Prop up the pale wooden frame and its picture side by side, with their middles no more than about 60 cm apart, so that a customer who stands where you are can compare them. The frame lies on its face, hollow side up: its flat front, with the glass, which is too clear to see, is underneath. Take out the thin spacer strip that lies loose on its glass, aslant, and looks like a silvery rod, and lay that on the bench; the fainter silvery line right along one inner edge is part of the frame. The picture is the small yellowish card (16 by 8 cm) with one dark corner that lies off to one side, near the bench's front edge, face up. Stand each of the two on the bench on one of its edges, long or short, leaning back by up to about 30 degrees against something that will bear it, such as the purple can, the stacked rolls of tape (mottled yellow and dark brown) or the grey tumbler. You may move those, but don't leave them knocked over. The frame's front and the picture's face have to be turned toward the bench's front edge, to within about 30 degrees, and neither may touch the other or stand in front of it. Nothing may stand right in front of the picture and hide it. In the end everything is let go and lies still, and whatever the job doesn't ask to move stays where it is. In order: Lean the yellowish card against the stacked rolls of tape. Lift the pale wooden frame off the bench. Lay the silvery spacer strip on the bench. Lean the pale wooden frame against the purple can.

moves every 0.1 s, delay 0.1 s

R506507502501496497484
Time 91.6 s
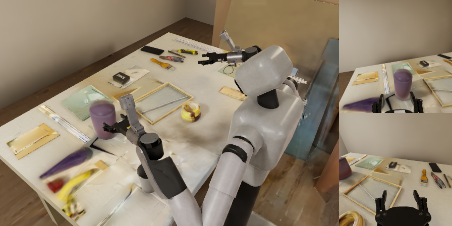C541 R543689574410527534536501593070e660721526 L444685447438525575577502563071e525716346

R511514504503491493484
R522528511504487487473e537459501
R528537513505482483482e535453503
R533544516506480480473
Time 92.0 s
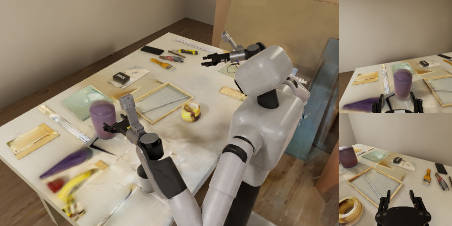C541 R548694575409535520519492598045e668712527 L444685447438525575577502563071e525716346

R534545517506480480482
R534544517506479480475
R534543516506479480484
R534542516507479480482
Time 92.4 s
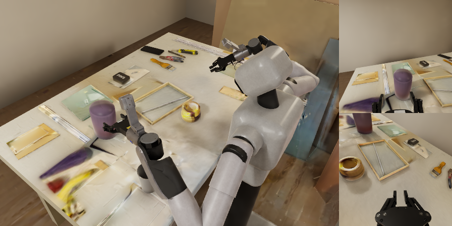C541 R560711580418557498484481597014e673695532 L444685447438525575577502563071e525716346

R534542515507478480491
R531539514506480481500
R529536514505482482500
R522527510504486487500
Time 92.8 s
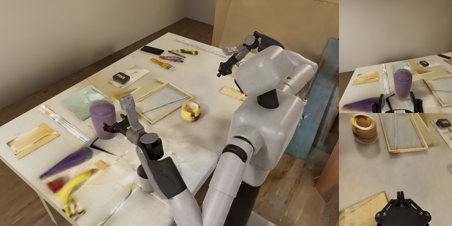C541 R572726586438577483450479584000e669682539 L444685447438525575577502563071e525716346

R516520507503490491500
R509511503501496495500
R504505501
R501502500
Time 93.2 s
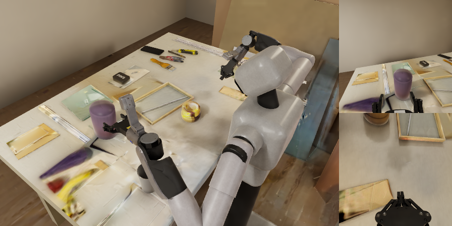C541 R577732589448583480439481577000e665676543 L444685447438525575577502563071e525716346

hold
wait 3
R503504503499498504500
R505508505497496508500
R504519505497498506500
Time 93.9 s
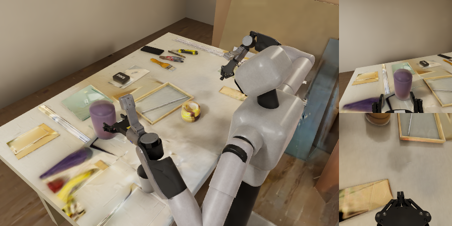C541 R578733589446581477438480576000e664676543 L444685447438525575577502563071e525716346

R500527503498499504500
R497525498
R498522497
R496515497
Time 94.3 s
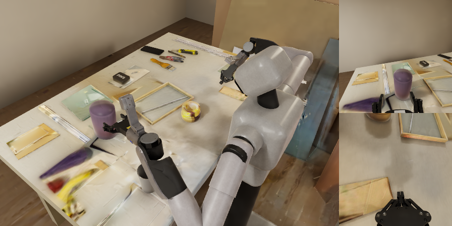C541 R577742590442577474438478575000e662674544 L444685447438525575577502563071e525716346

R497511497
R498508498
R498507499
R499505499
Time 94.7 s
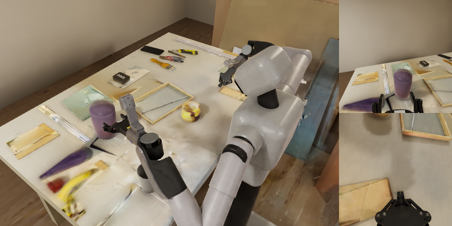C541 R576746589442577474438478575000e661673545 L444685447438525575577502563071e525716346

R502505498
R503504498
R503504498
R503504498
R503504498
R503504498
R503504498
R503504498
R503504498
R503504498
R503504498
R503504498
R506503496
R509501494
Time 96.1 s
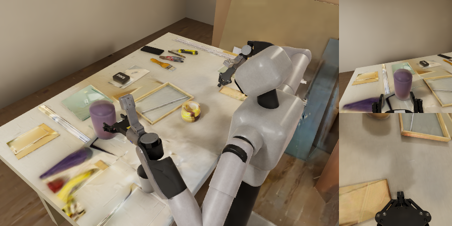C541 R575746590441577474438478575000e660672545 L444685447438525575577502563071e525716346

R511501491
R512501490
R512501489
R512501490
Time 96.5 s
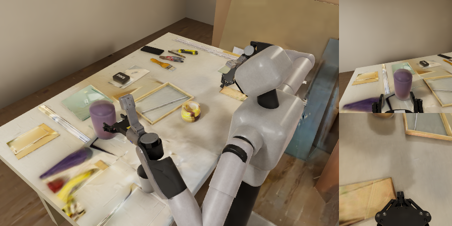C541 R580746587442577474438478575000e665677542 L444685447438525575577502563071e525716346

R511501490
R511501490
R512501489
R512501489
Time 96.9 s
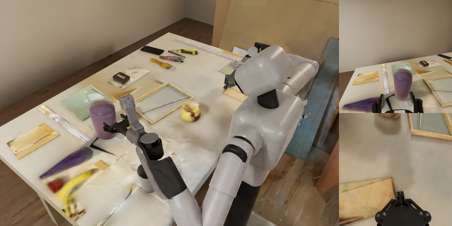C541 R583746584442577474438478575000e670682538 L444685447438525575577502563071e525716346

R511501489
R511501490e509502490
R512501490e509498491
R513503489
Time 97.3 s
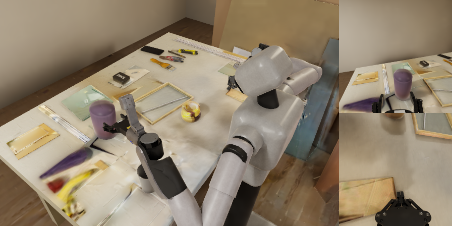C541 R589745581442577475438478575000e674687533 L444685447438525575577502563071e525716346

R512502489
R512502489
R512502490
R513502490e509493491
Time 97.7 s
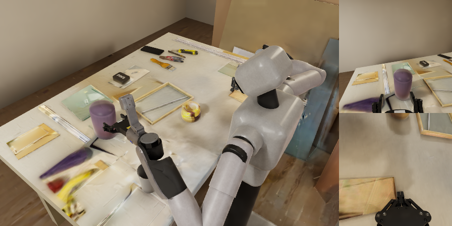C541 R593746577442577474438478575000e678688529 L444685447438525575577502563071e525716346

R513502489e509491491
R513502488
R513502489
R513502490
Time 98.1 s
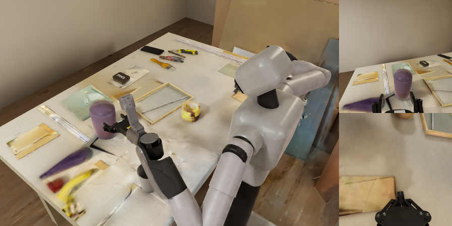C541 R598746574442577474438478575000e681686525 L444685447438525575577502563071e525716346

R513502490e507492491
R513502489e507491490
R513502488
R513502489
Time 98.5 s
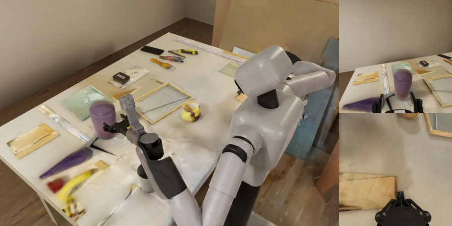C541 R602746571441577475438478575000e684685521 L444685447438525575577502563071e525716346

R512502490
R512502490
R507491494
R502480498
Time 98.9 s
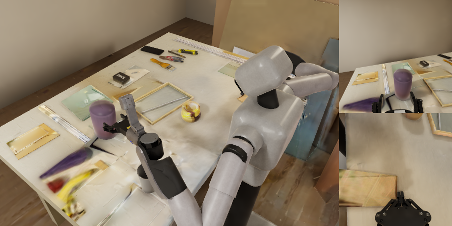C541 R606746568441577475438478575000e686685518 L444685447438525575577502563071e525716346

R502476500497508504514
R507479499493517508507
R513487498491524511507
R513491498491525512500e512521456
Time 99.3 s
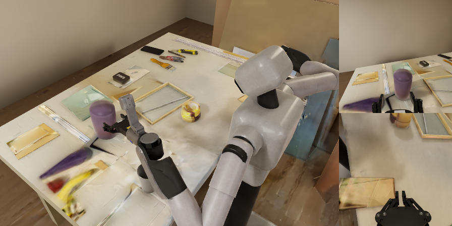C541 R608737568433571479453480586008e690682511 L444685447438525575577502563071e525716346

R516496495489525513505e509524453
R515495494488525514500
R520498492486525513508
R522499489485524513506
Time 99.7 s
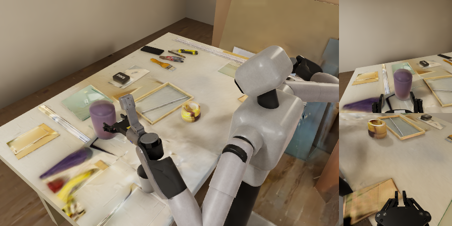C541 R615735567417556495489492599012e694688494 L444685447438525575577502563071e525716346

R524499487484524513509
R525498485483523512506
R526498483482521513509e492511455
R526499483482521513506e489511456
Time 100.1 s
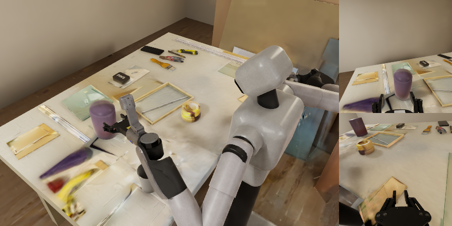C541 R625735562410543512521518596022e694691476 L444685447438525575577502563071e525716346

R525498484482521515509
R525499483482520515506
R524502484481519515508
R524505485480518516506
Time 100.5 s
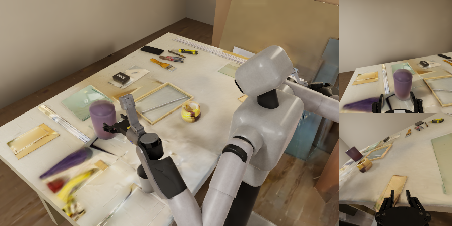C541 R635734556409530527539548578032e690693461 L444685447438525575577502563071e525716346

R521510486479516516507e486509477
R518514487479514517500e487511481
R512513489479513519500
R509516488478511519500
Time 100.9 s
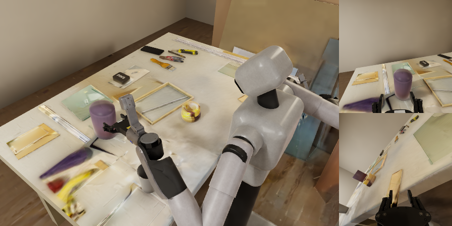C541 R643738550410521539539578549039e686695452 L444685447438525575577502563071e525716346

R505515485478508519500
R502514483478507520500
R497511481481504520500
R494509478483502520500
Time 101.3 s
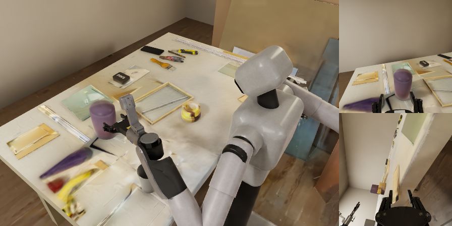C541 R645744544411511543520597517039e684696449 L444685447438525575577502563071e525716346

R494505483488500516500
R495504488492500511500
R497501495496500505500e504495503
Re504495503
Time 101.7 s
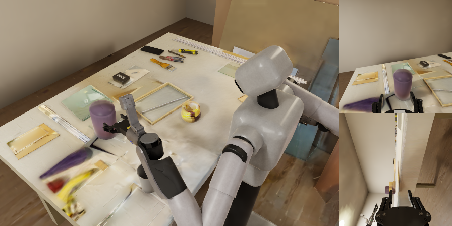C541 R643746538410501543501600500039e684697449 L444685447438525575577502563071e525716346

hold
hold
hold
R488500503
R477500506
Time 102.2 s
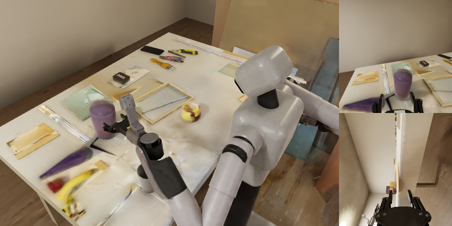C541 R642746538410501543501600499039e684696449 L444685447438525575577502563071e525716346

R472498507
R472497506
R481497505e501498501
R489498503e505495504
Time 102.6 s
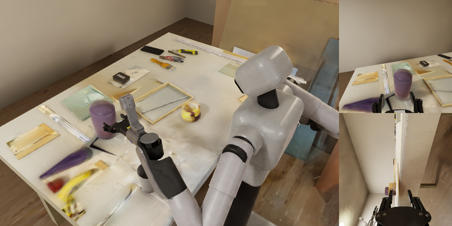C541 R633746540410501543501600500039e682698447 L444685447438525575577502563071e525716346

R496501500500499500461
R499500500500500500461
R500500500500500500473
R500500500500500500493
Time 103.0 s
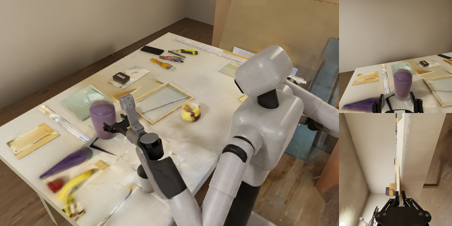C541 R631746540410500543500600500005e683697448 L444685447438525575577502563071e525716346

hold
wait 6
R500488500
R499477500
R483466497507492499498
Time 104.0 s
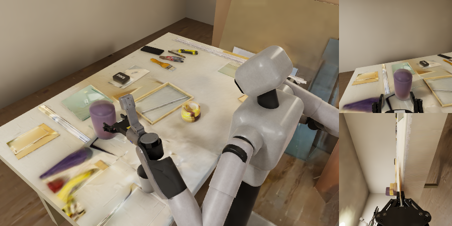C541 R631744540410501543501600500002e683696448 L444685447438525575577502563071e525716346

R466463494512484498498
R451464492517477498498
R445469491520474498498
R441476491521473500498
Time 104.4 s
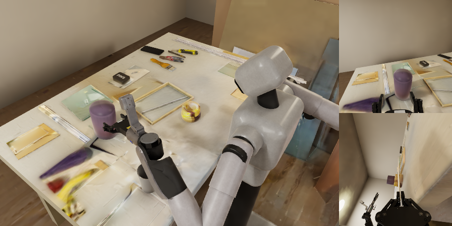C541 R617731537402498520502598517002e686694454 L444685447438525575577502563071e525716346

R439482491522474501498e508528547
R438488491522474502498e505530555
R439490491522474503498
R441493489523474502498
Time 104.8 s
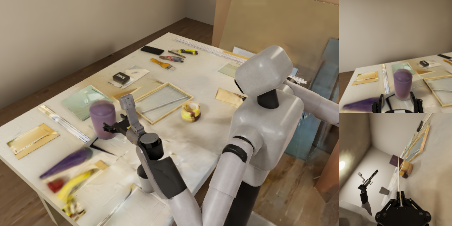C541 R594727532401497483490589544002e689703474 L444685447438525575577502563071e525716346

R443494489523475502498
R448495489523476502498e490503578
R451497489524476502498e485493581
R457499488525476500498
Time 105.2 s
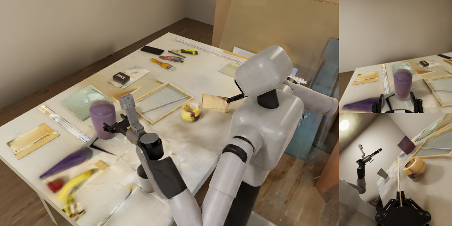C541 R572726526413505451468571563002e685707502 L444685447438525575577502563071e525716346

R461498490525477500498
R466497492526479501498
R470498494528480501498
R476499498527483501498e472442553
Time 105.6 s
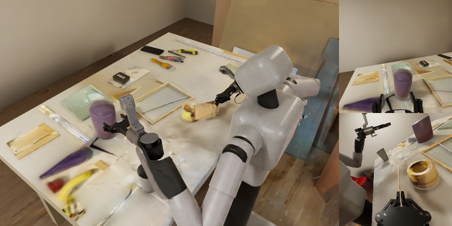C541 R558727521431525432446546571002e674698528 L444685447438525575577502563071e525716346

R481500502527485500498e469411547
R489502503521489499498
R494507499514492497498
R497505500506497499498e484465508
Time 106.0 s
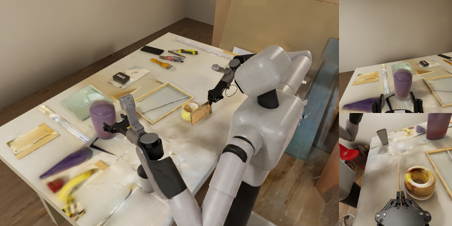C541 R551727522443546432433521571002e663673544 L444685447438525575577502563071e525716346

Re490475504
R501499502
R499497501
R499498500
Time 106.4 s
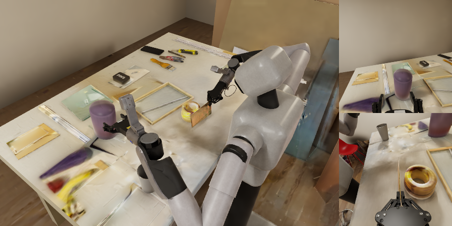C541 R551728522444549433431519570002e659666545 L444685447438525575577502563071e525716346

R499498500
hold
R496505503498500499498
R492512507497500497498
R496518507498500496498
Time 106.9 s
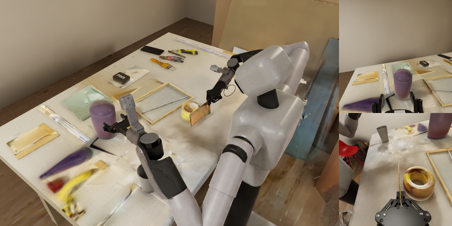C541 R549727522444547432431519570002e657664546 L444685447438525575577502563071e525716346

R500515503499500497498
R500507501499500499518
R499502501499500500518
R500501500500500499515
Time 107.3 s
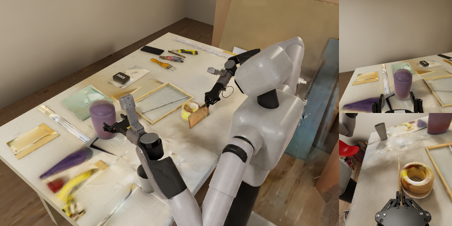C541 R548732524445548431432522570011e651660548 L444685447438525575577502563071e525716346

hold
Re503504500
Re503504500
hold
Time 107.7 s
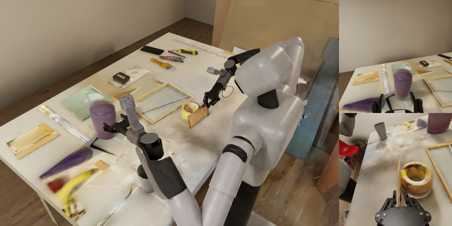C541 R548732524445548431432523570019e651660548 L444685447438525575577502563071e525716346

hold
hold
hold
hold
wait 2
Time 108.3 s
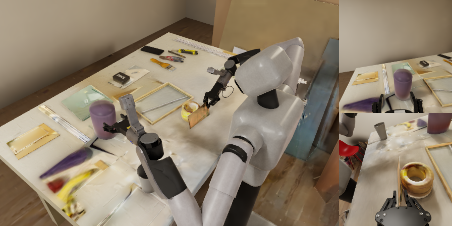C541 R548732524446548431432523570019e652661548 L444685447438525575577502563071e524715347

R507495508 L502503511497500499500
R514489516 L504507523494499498500
R513489526498506507500 L510510541487500495490
R511491529495510514500 L515513553481500493490e436438522
R502501531493516520500 L522512558476499492484e429449557
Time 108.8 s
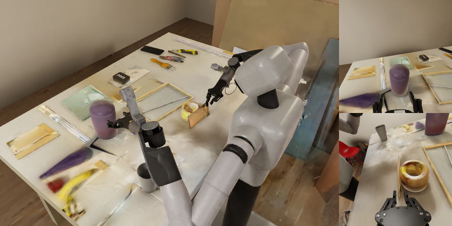C541 R553729530442544432433521571019e658666546 L447690458440538570577503564065e513710352

R492507534493520525500 L526519559470496488489e432454588
R469512532499515513500 L541525565470497487483e438436590
R450517531506507498500 L554528569469499489488e447403587
R429517519514498485500e413451535 L560539560476499495484e462420570
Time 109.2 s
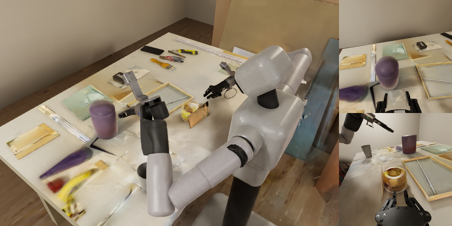C541 R547729544419523447447510584019e658670545 L454697476448560560576502564046e495697368

R426519509515495478500e420469521 L560551548483497500490e476445559
R427507504517496477500 L553563543498497506493e489483542
R428505500518498477500 L544567540512499510500e500521526
R433499496517500479500 L528563536515501507500
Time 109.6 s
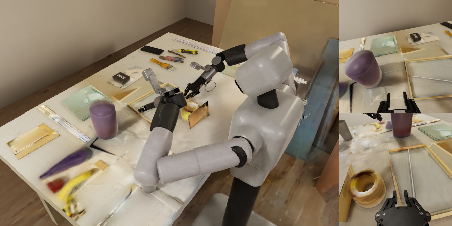C541 R519735548432557453447506584019e630658553 L470712496443561555574507567033e486686385

R443495498517510488500e483569510 L512557534514499504500
R461495502513511494500e490553506 L504535520507499502500
R476493504508509498500e496534502 L505519505
R490495500501504501500
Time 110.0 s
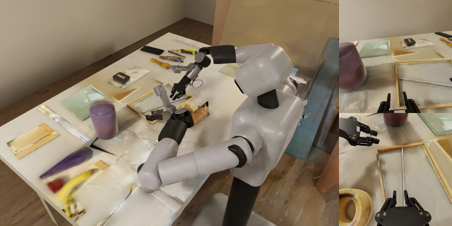C541 R503734546439573469452497587019e622671555 L475729507439548563573502568033e488697391

R499501499
hold
hold
hold
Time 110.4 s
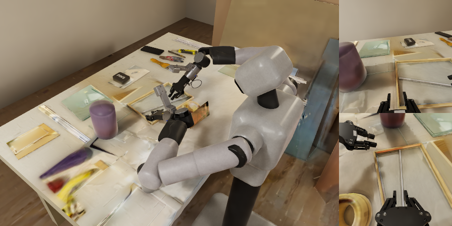C541 R502734546438573470453496588019e622675556 L475730507439548563573502568033e488697391

Le496486502
Le492472505
Le493472505
L498500498
L499502498
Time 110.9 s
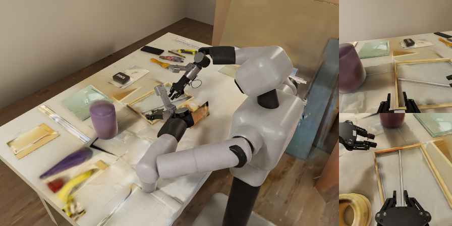C541 R502734546438573471453496588019e622675556 L475729507439547564573502568033e486691393

L499502498
L499502499
hold
hold
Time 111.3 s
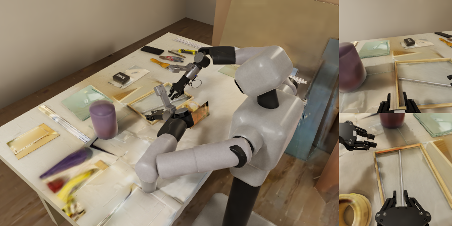C541 R502734546438573471453496588019e622675556 L475729507439548564573502568033e486690393

hold
hold
hold
hold
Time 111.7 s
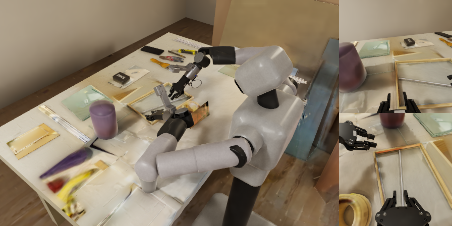C541 R502734546438573471453496588019e623675556 L475729507439548563573502568033e486689393

L498507504501499500500
L495515507502499500500
R503508507503498505500 L495524510502500500500
R507516514505496510500 L494527511502500501500
R511525515504498507500 L495525511
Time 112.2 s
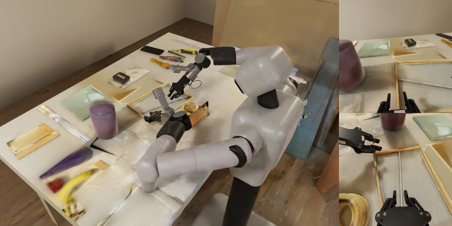C541 R502735547434569470452491587019e624675556 L472735510438545565572501569033e487692395

R509526512503499504500 L496523509501500500500
R505519506 L497516507
R503514504 L498513503
R501507502500500500481e496493500 L500506502500500500467
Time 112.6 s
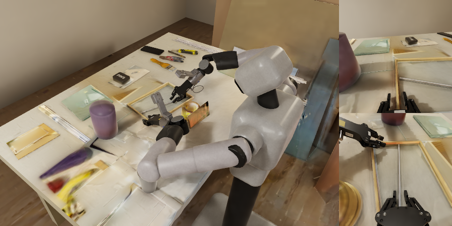C541 R504742550431566471451486586019e626675556 L469742513438543565572500569033e487695397

R500504501500500500481e496492500 L501503501499500500467
R501503503501500499490 L502503500499500500480
R501501503 L501502500500500500494
R501501502 L501502500500500500493
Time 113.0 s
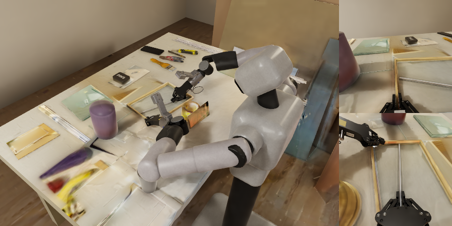C541 R504743550430566471451486586004e625673556 L469743513438543565572500569007e488696398

R501501502 L501502500500500499493
R501501501 L501502500
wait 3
R500490500
R500480500
R510470506500505501496
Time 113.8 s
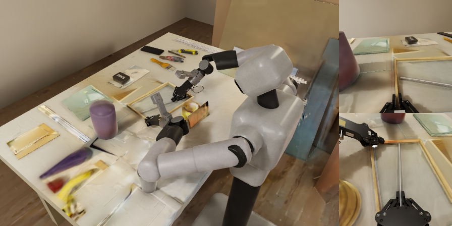C541 R505742551431567471451486586004e627672555 L469743514438543565572499569007e488696398

R520464513500509502496e531481494
R537475523501515502497e547486490
R548487530502519501496
R555494531500520501497
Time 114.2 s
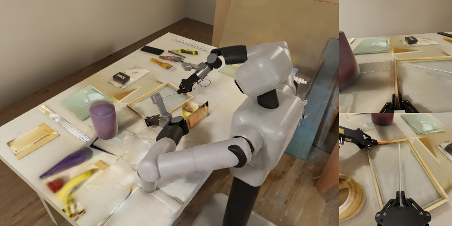C541 R515734559428567484465485593004e639669553 L469743514438543565572499569007e488696398

R554494531499520502496
R554494531500521502497
R554495531500521502497
R553494531500521502496
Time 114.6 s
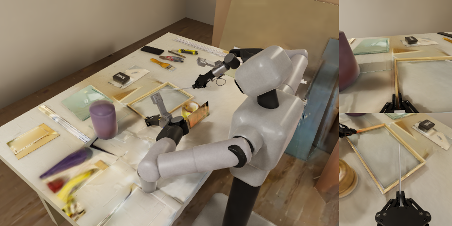C541 R537734572426567505494486599004e662675544 L469743514438543565572499569007e488696398

R553494532500521502497
R547498528501518502496
R542502525501516501496
R523510514500509501496e511513485
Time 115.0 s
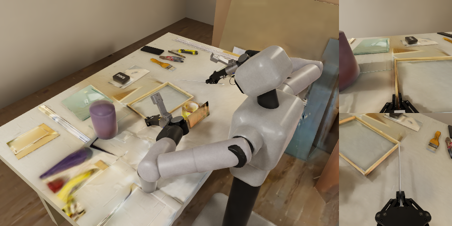C541 R557734585430567525521486597004e675682533 L469743514438543565572499569007e488696398

R507515505500503501496e503508495
R499508501
hold
R499496501
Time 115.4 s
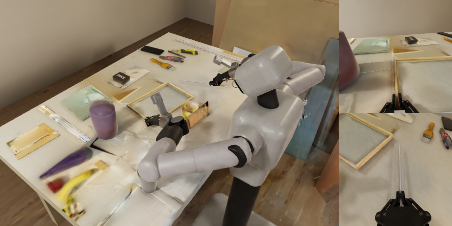C541 R561739588431567528526486596004e678685530 L469743514438543565572499569007e488696398

R499497501
R499497501
R499497501
R499498501
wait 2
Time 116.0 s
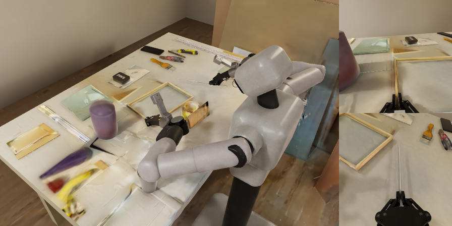C541 R561738588431566529526486595004e678686530 L469743514438543565572499569007e488696398

hold
Re500515497
Re498529493
R498497500e496537492
R497496500e493539491
R498501498e490541491
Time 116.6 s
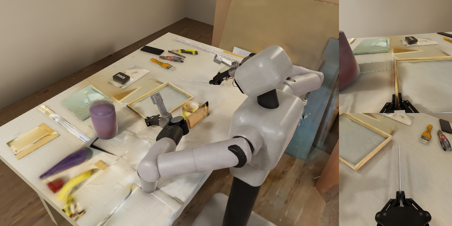C541 R562737589431565530526485595005e677694528 L469743514438543565572499569007e488696398

R498506495e487543490
R497505496e487537492
R495503496
R497503497
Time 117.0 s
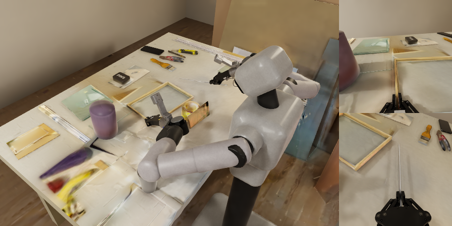C541 R562737589430565529526485595005e675704525 L469743514438543565572499569007e488696398

R498503498
R499502499
hold
hold
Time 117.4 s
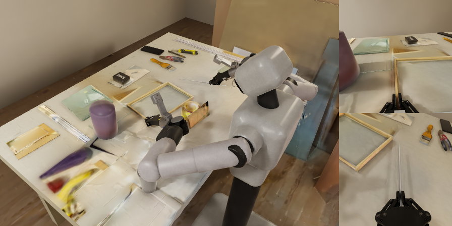C541 R561737588430566529526486595005e674706525 L469743514438543565572499569007e488696398

hold
hold
R500509500 L500495500497500498493
R500516500 L499490501494500496493
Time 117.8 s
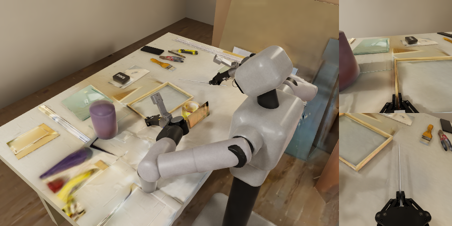C541 R561738588431566529526486595005e673707525 L469743514438543565572499569007e488696398

R501518500 L498483502493500494493
R502516501 L496477504493500494493
R502510501500501500514 L494471507494500495493
R501505500500501500513 L493468509495500495493
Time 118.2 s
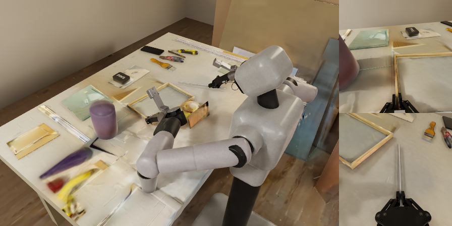C541 R561743588430566529526486595005e673708524 L470741513445560558573500569007e486691399

R500490500500500500513 L492468510495500495493
R500479499501499500505 L491468510495499495493
R492473491509492504507 L490468511494499495493
R485476481515485507505 L489468511494499495493e500472517
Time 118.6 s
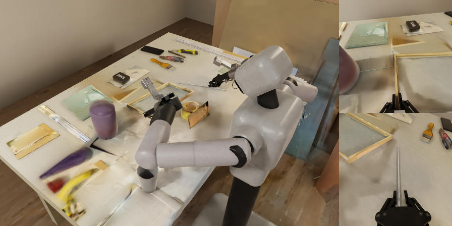C541 R560738588429564530524483595019e674708523 L469735514453572550573500568007e486684404

R483485473517481508507 L489471511496499496493e501474515
R482489471519480508505 L489473510497499497493
R482492471519480508507 L492481507
R482492470519480509505 L494484505502499502493
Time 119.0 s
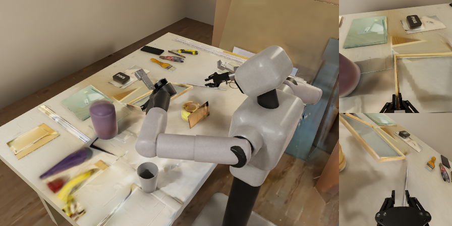C541 R553730578414546523503460591027e677708519 L467729516459580543573500568007e486677409

R482492471519480509507 L496488504503499502493
R482492472519480509505 L496489504503499502493
R480491474520480509507 L496489504502499502493
R478490474520480509500 L496489504
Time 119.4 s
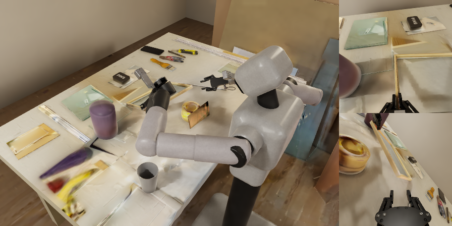C541 R545726565404528506485435574035e677709519 L467728516459580543573501568007e486676409

R473492474520480509505 L497491503
R469493475520480510500 L498495502
R467495477519481509500 L499497501
R467495480518483508500 L500498500
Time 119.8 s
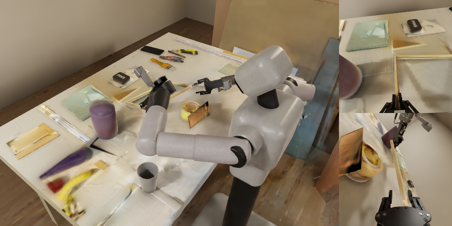C541 R535723553403515484479414547041e670709526 L466726517458579544573501569007e486676410

R473494486513487507500
R480493491509491506500
R490495497504496503500
R496496500
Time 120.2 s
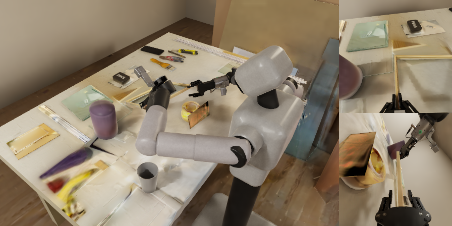C541 R526722546405511469480406529041e661713532 L466726517457579544572501569008e486676410

hold
hold
hold
R490504503501500500500
R480506505
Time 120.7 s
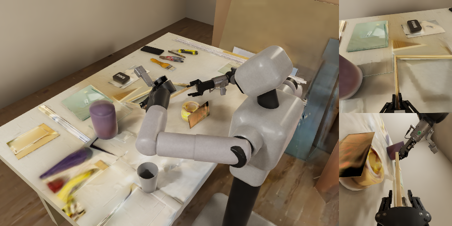C541 R525722546405510469480406528041e659714533 L466725517457579544572501569008e486676410

R475505506501500499500
R474504506
R482501504
R489500503
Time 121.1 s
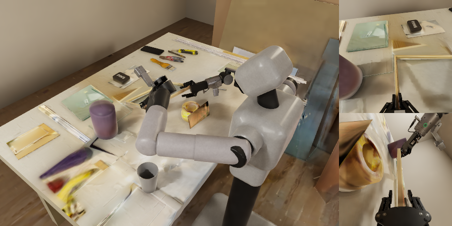C541 R517725548406512469479406527041e651718534 L466725517457579544572501569008e486676410

R496500502501500500460
R498501500501500500460
R500500500501500500472
R500500500500500500486
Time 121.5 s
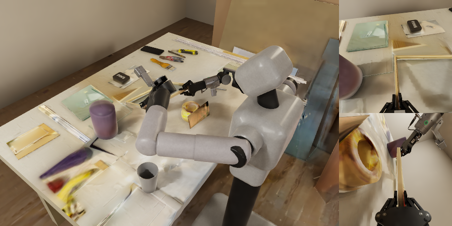C541 R515725548406512469479406527015e649720534 L466725517457579544572501569007e486676410

R500500500500500500486
R500500500500500500486
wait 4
L500500500500500500523
L500500500500500500523
L500501500500500500519
R500497500 L500502500
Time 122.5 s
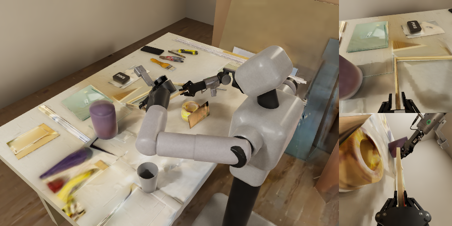C541 R515726548406513469478406526015e649720534 L466725517457579545572500569027e486676410

R500497500 L500502500
R500497500 L500502499
R499498500 L500502500
L501490499
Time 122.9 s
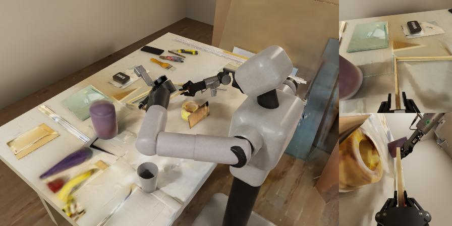C541 R515725548406513469479406527015e649720534 L466725517457578545572500569029e486675409

L502478498
L494473492506508499500
L487477484511515498500
L475492459513517499500
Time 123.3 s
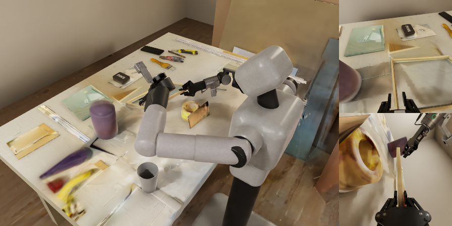C541 R515725548406513469479406527015e649720534 L466718516463577552578496562029e485674403

L477503448515519499500
L483509458508510499500
R499491500496500496490 L488506452505505500500
R498483500492500491490 L493500443507507502500
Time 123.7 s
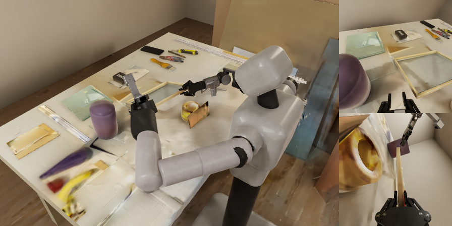C541 R514724548406513469478407528015e648719535 L460718500476567570590488543029e489678374

R496475500489499487490 L487501426505501504500
R495471501487499485490 L492502426503498505500
R493469503486499485490 L499499429501499506500
R492468505485499485490 L499499427499498506500
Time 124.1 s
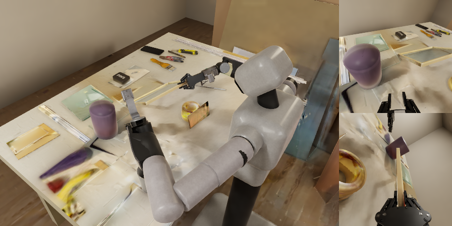C541 R513714549409524466461419544015e645713541 L458717474475560576592491538029e503676349

R489469510484500486490 L503496434499496506500
R488470511485500486490 L506497441499495505500
R485471508484499486490 L507497458500496503500
R482472505484498487490 L504498470500496502500
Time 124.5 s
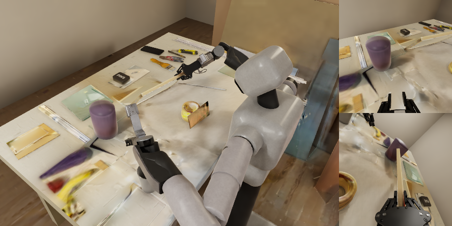C541 R508703552416535459446441560015e632708547 L461716450467559574591499542029e523672332

R474475482485496489490e462477512 L502499485
R468478460486494491490e464479509 L501501494
R465484446487492489490
R462487443487493487490
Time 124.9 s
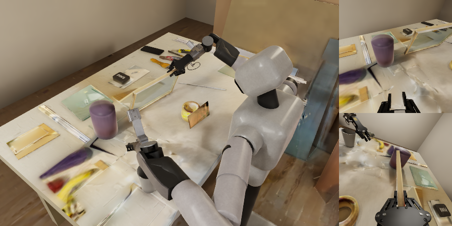C541 R498694542425539446434466567015e616701550 L462715445464558573590500544029e531671329

R457490443487495489490
R454492445488497490490
R449496451489500490490e453486488
R445496453490502491490e452484484
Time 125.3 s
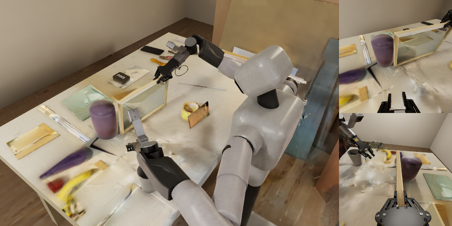C541 R481691520434540437428490569015e596698546 L462715444464558573590500544029e531671329

R449499461492504490490
R453501463492504490490
R466501472494502492490
R477501480496501494490
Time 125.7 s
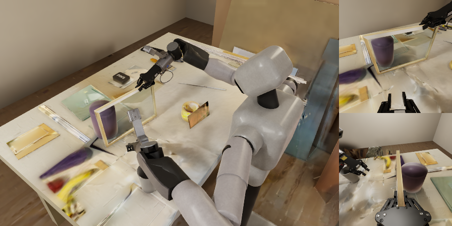C541 R462691505436542436432507573015e580692538 L462716444464558573590500544029e531671329

R490501492498501496490
R498501497
R501502500
R501502500
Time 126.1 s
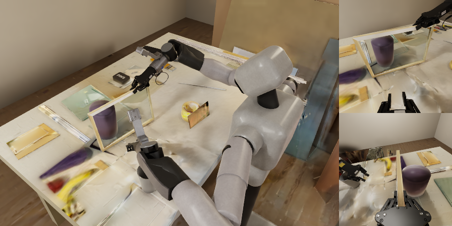C541 R458691501437544436434511574015e575690535 L462716444464558573590500544029e531671329

R501502500
R501502500
R501502500
R501502500
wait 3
R496502505498500500490
R491504509496500499490
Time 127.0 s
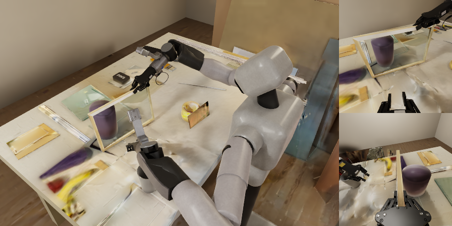C541 R458691501437544436433512574015e574690535 L462716444464558573590500544029e531671329

R488503511495500499490
R487502511495500499490
R491503508496501499490
R494503504
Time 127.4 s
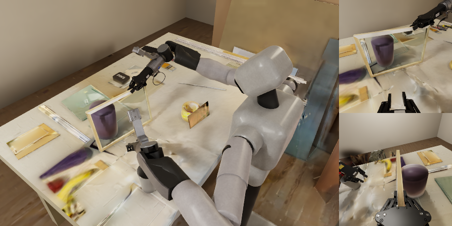C541 R454694505438540432433519572015e571687531 L462716444464558573590500544029e531671329

R497502502499500500528
R499502502500500500528e500495501
R499501501500500500523
R500501502501501500506
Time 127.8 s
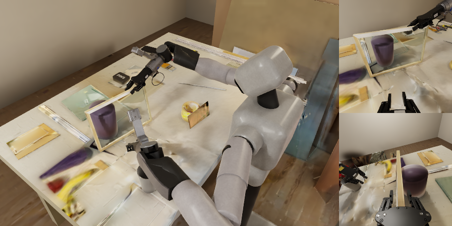C541 R453694506439539431433520572039e570685531 L462716444464558573590500544029e531671329

hold
hold
R499502501
hold
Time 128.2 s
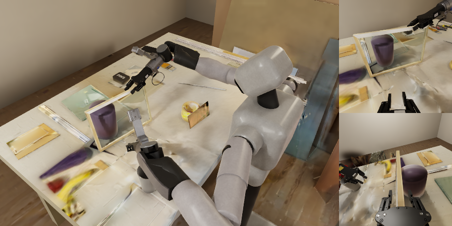C541 R453694506438539432433520572041e570685531 L462716444464558573590500544029e531671329

hold
hold
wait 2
R502491503
R503483507
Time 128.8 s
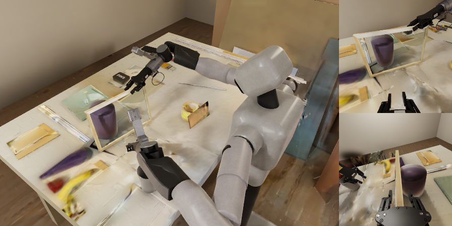C541 R453694506438540432434520572041e570685531 L462716444464558573590500544029e531671329

R508474513
R511471516500501500500
R523474521501505500500
R533477523501507501500
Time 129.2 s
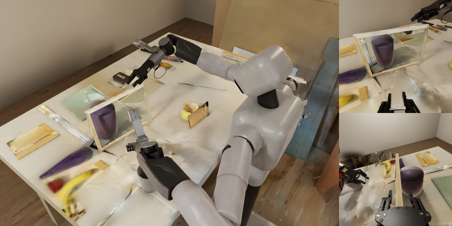C541 R455687510438540432434520572041e571681533 L462716444464558573590500544029e531671329

R539483525500507501500
R537487524500507500500e540510524
R528490517500505500500e531504517
R520494513501504500500
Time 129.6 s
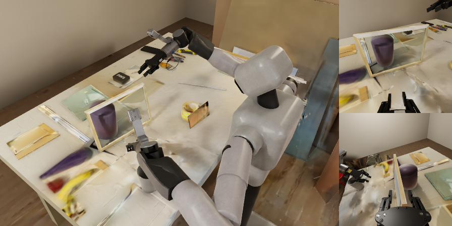C541 R469678520431539439442520579041e585686544 L462716444464558573590500544029e531671329

R510498506
R504499503
hold
hold
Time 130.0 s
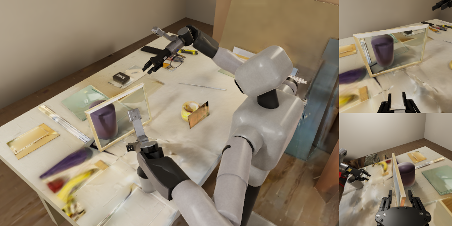C541 R473677523429540442444520581041e590686546 L462716444464558573590500544029e531671329

hold
hold
hold
hold
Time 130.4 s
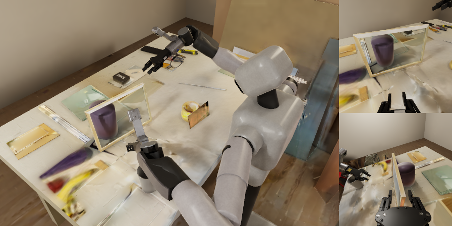C541 R473677523429540442444520581041e590686546 L462716444464558573590500544029e531671329

hold
hold
hold
hold
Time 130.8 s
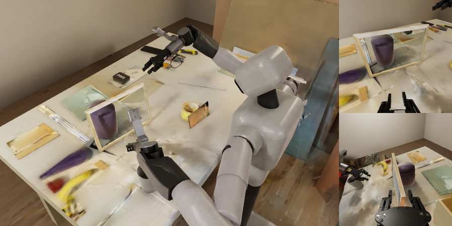C541 R473677523429540442444520581041e590686547 L462716444464558573590500544029e531671329

hold
hold
hold
hold
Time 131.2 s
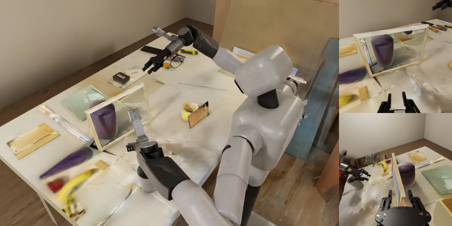C541 R473677523429540442444520581041e590686547 L462716444464558573590500544029e531671329

done
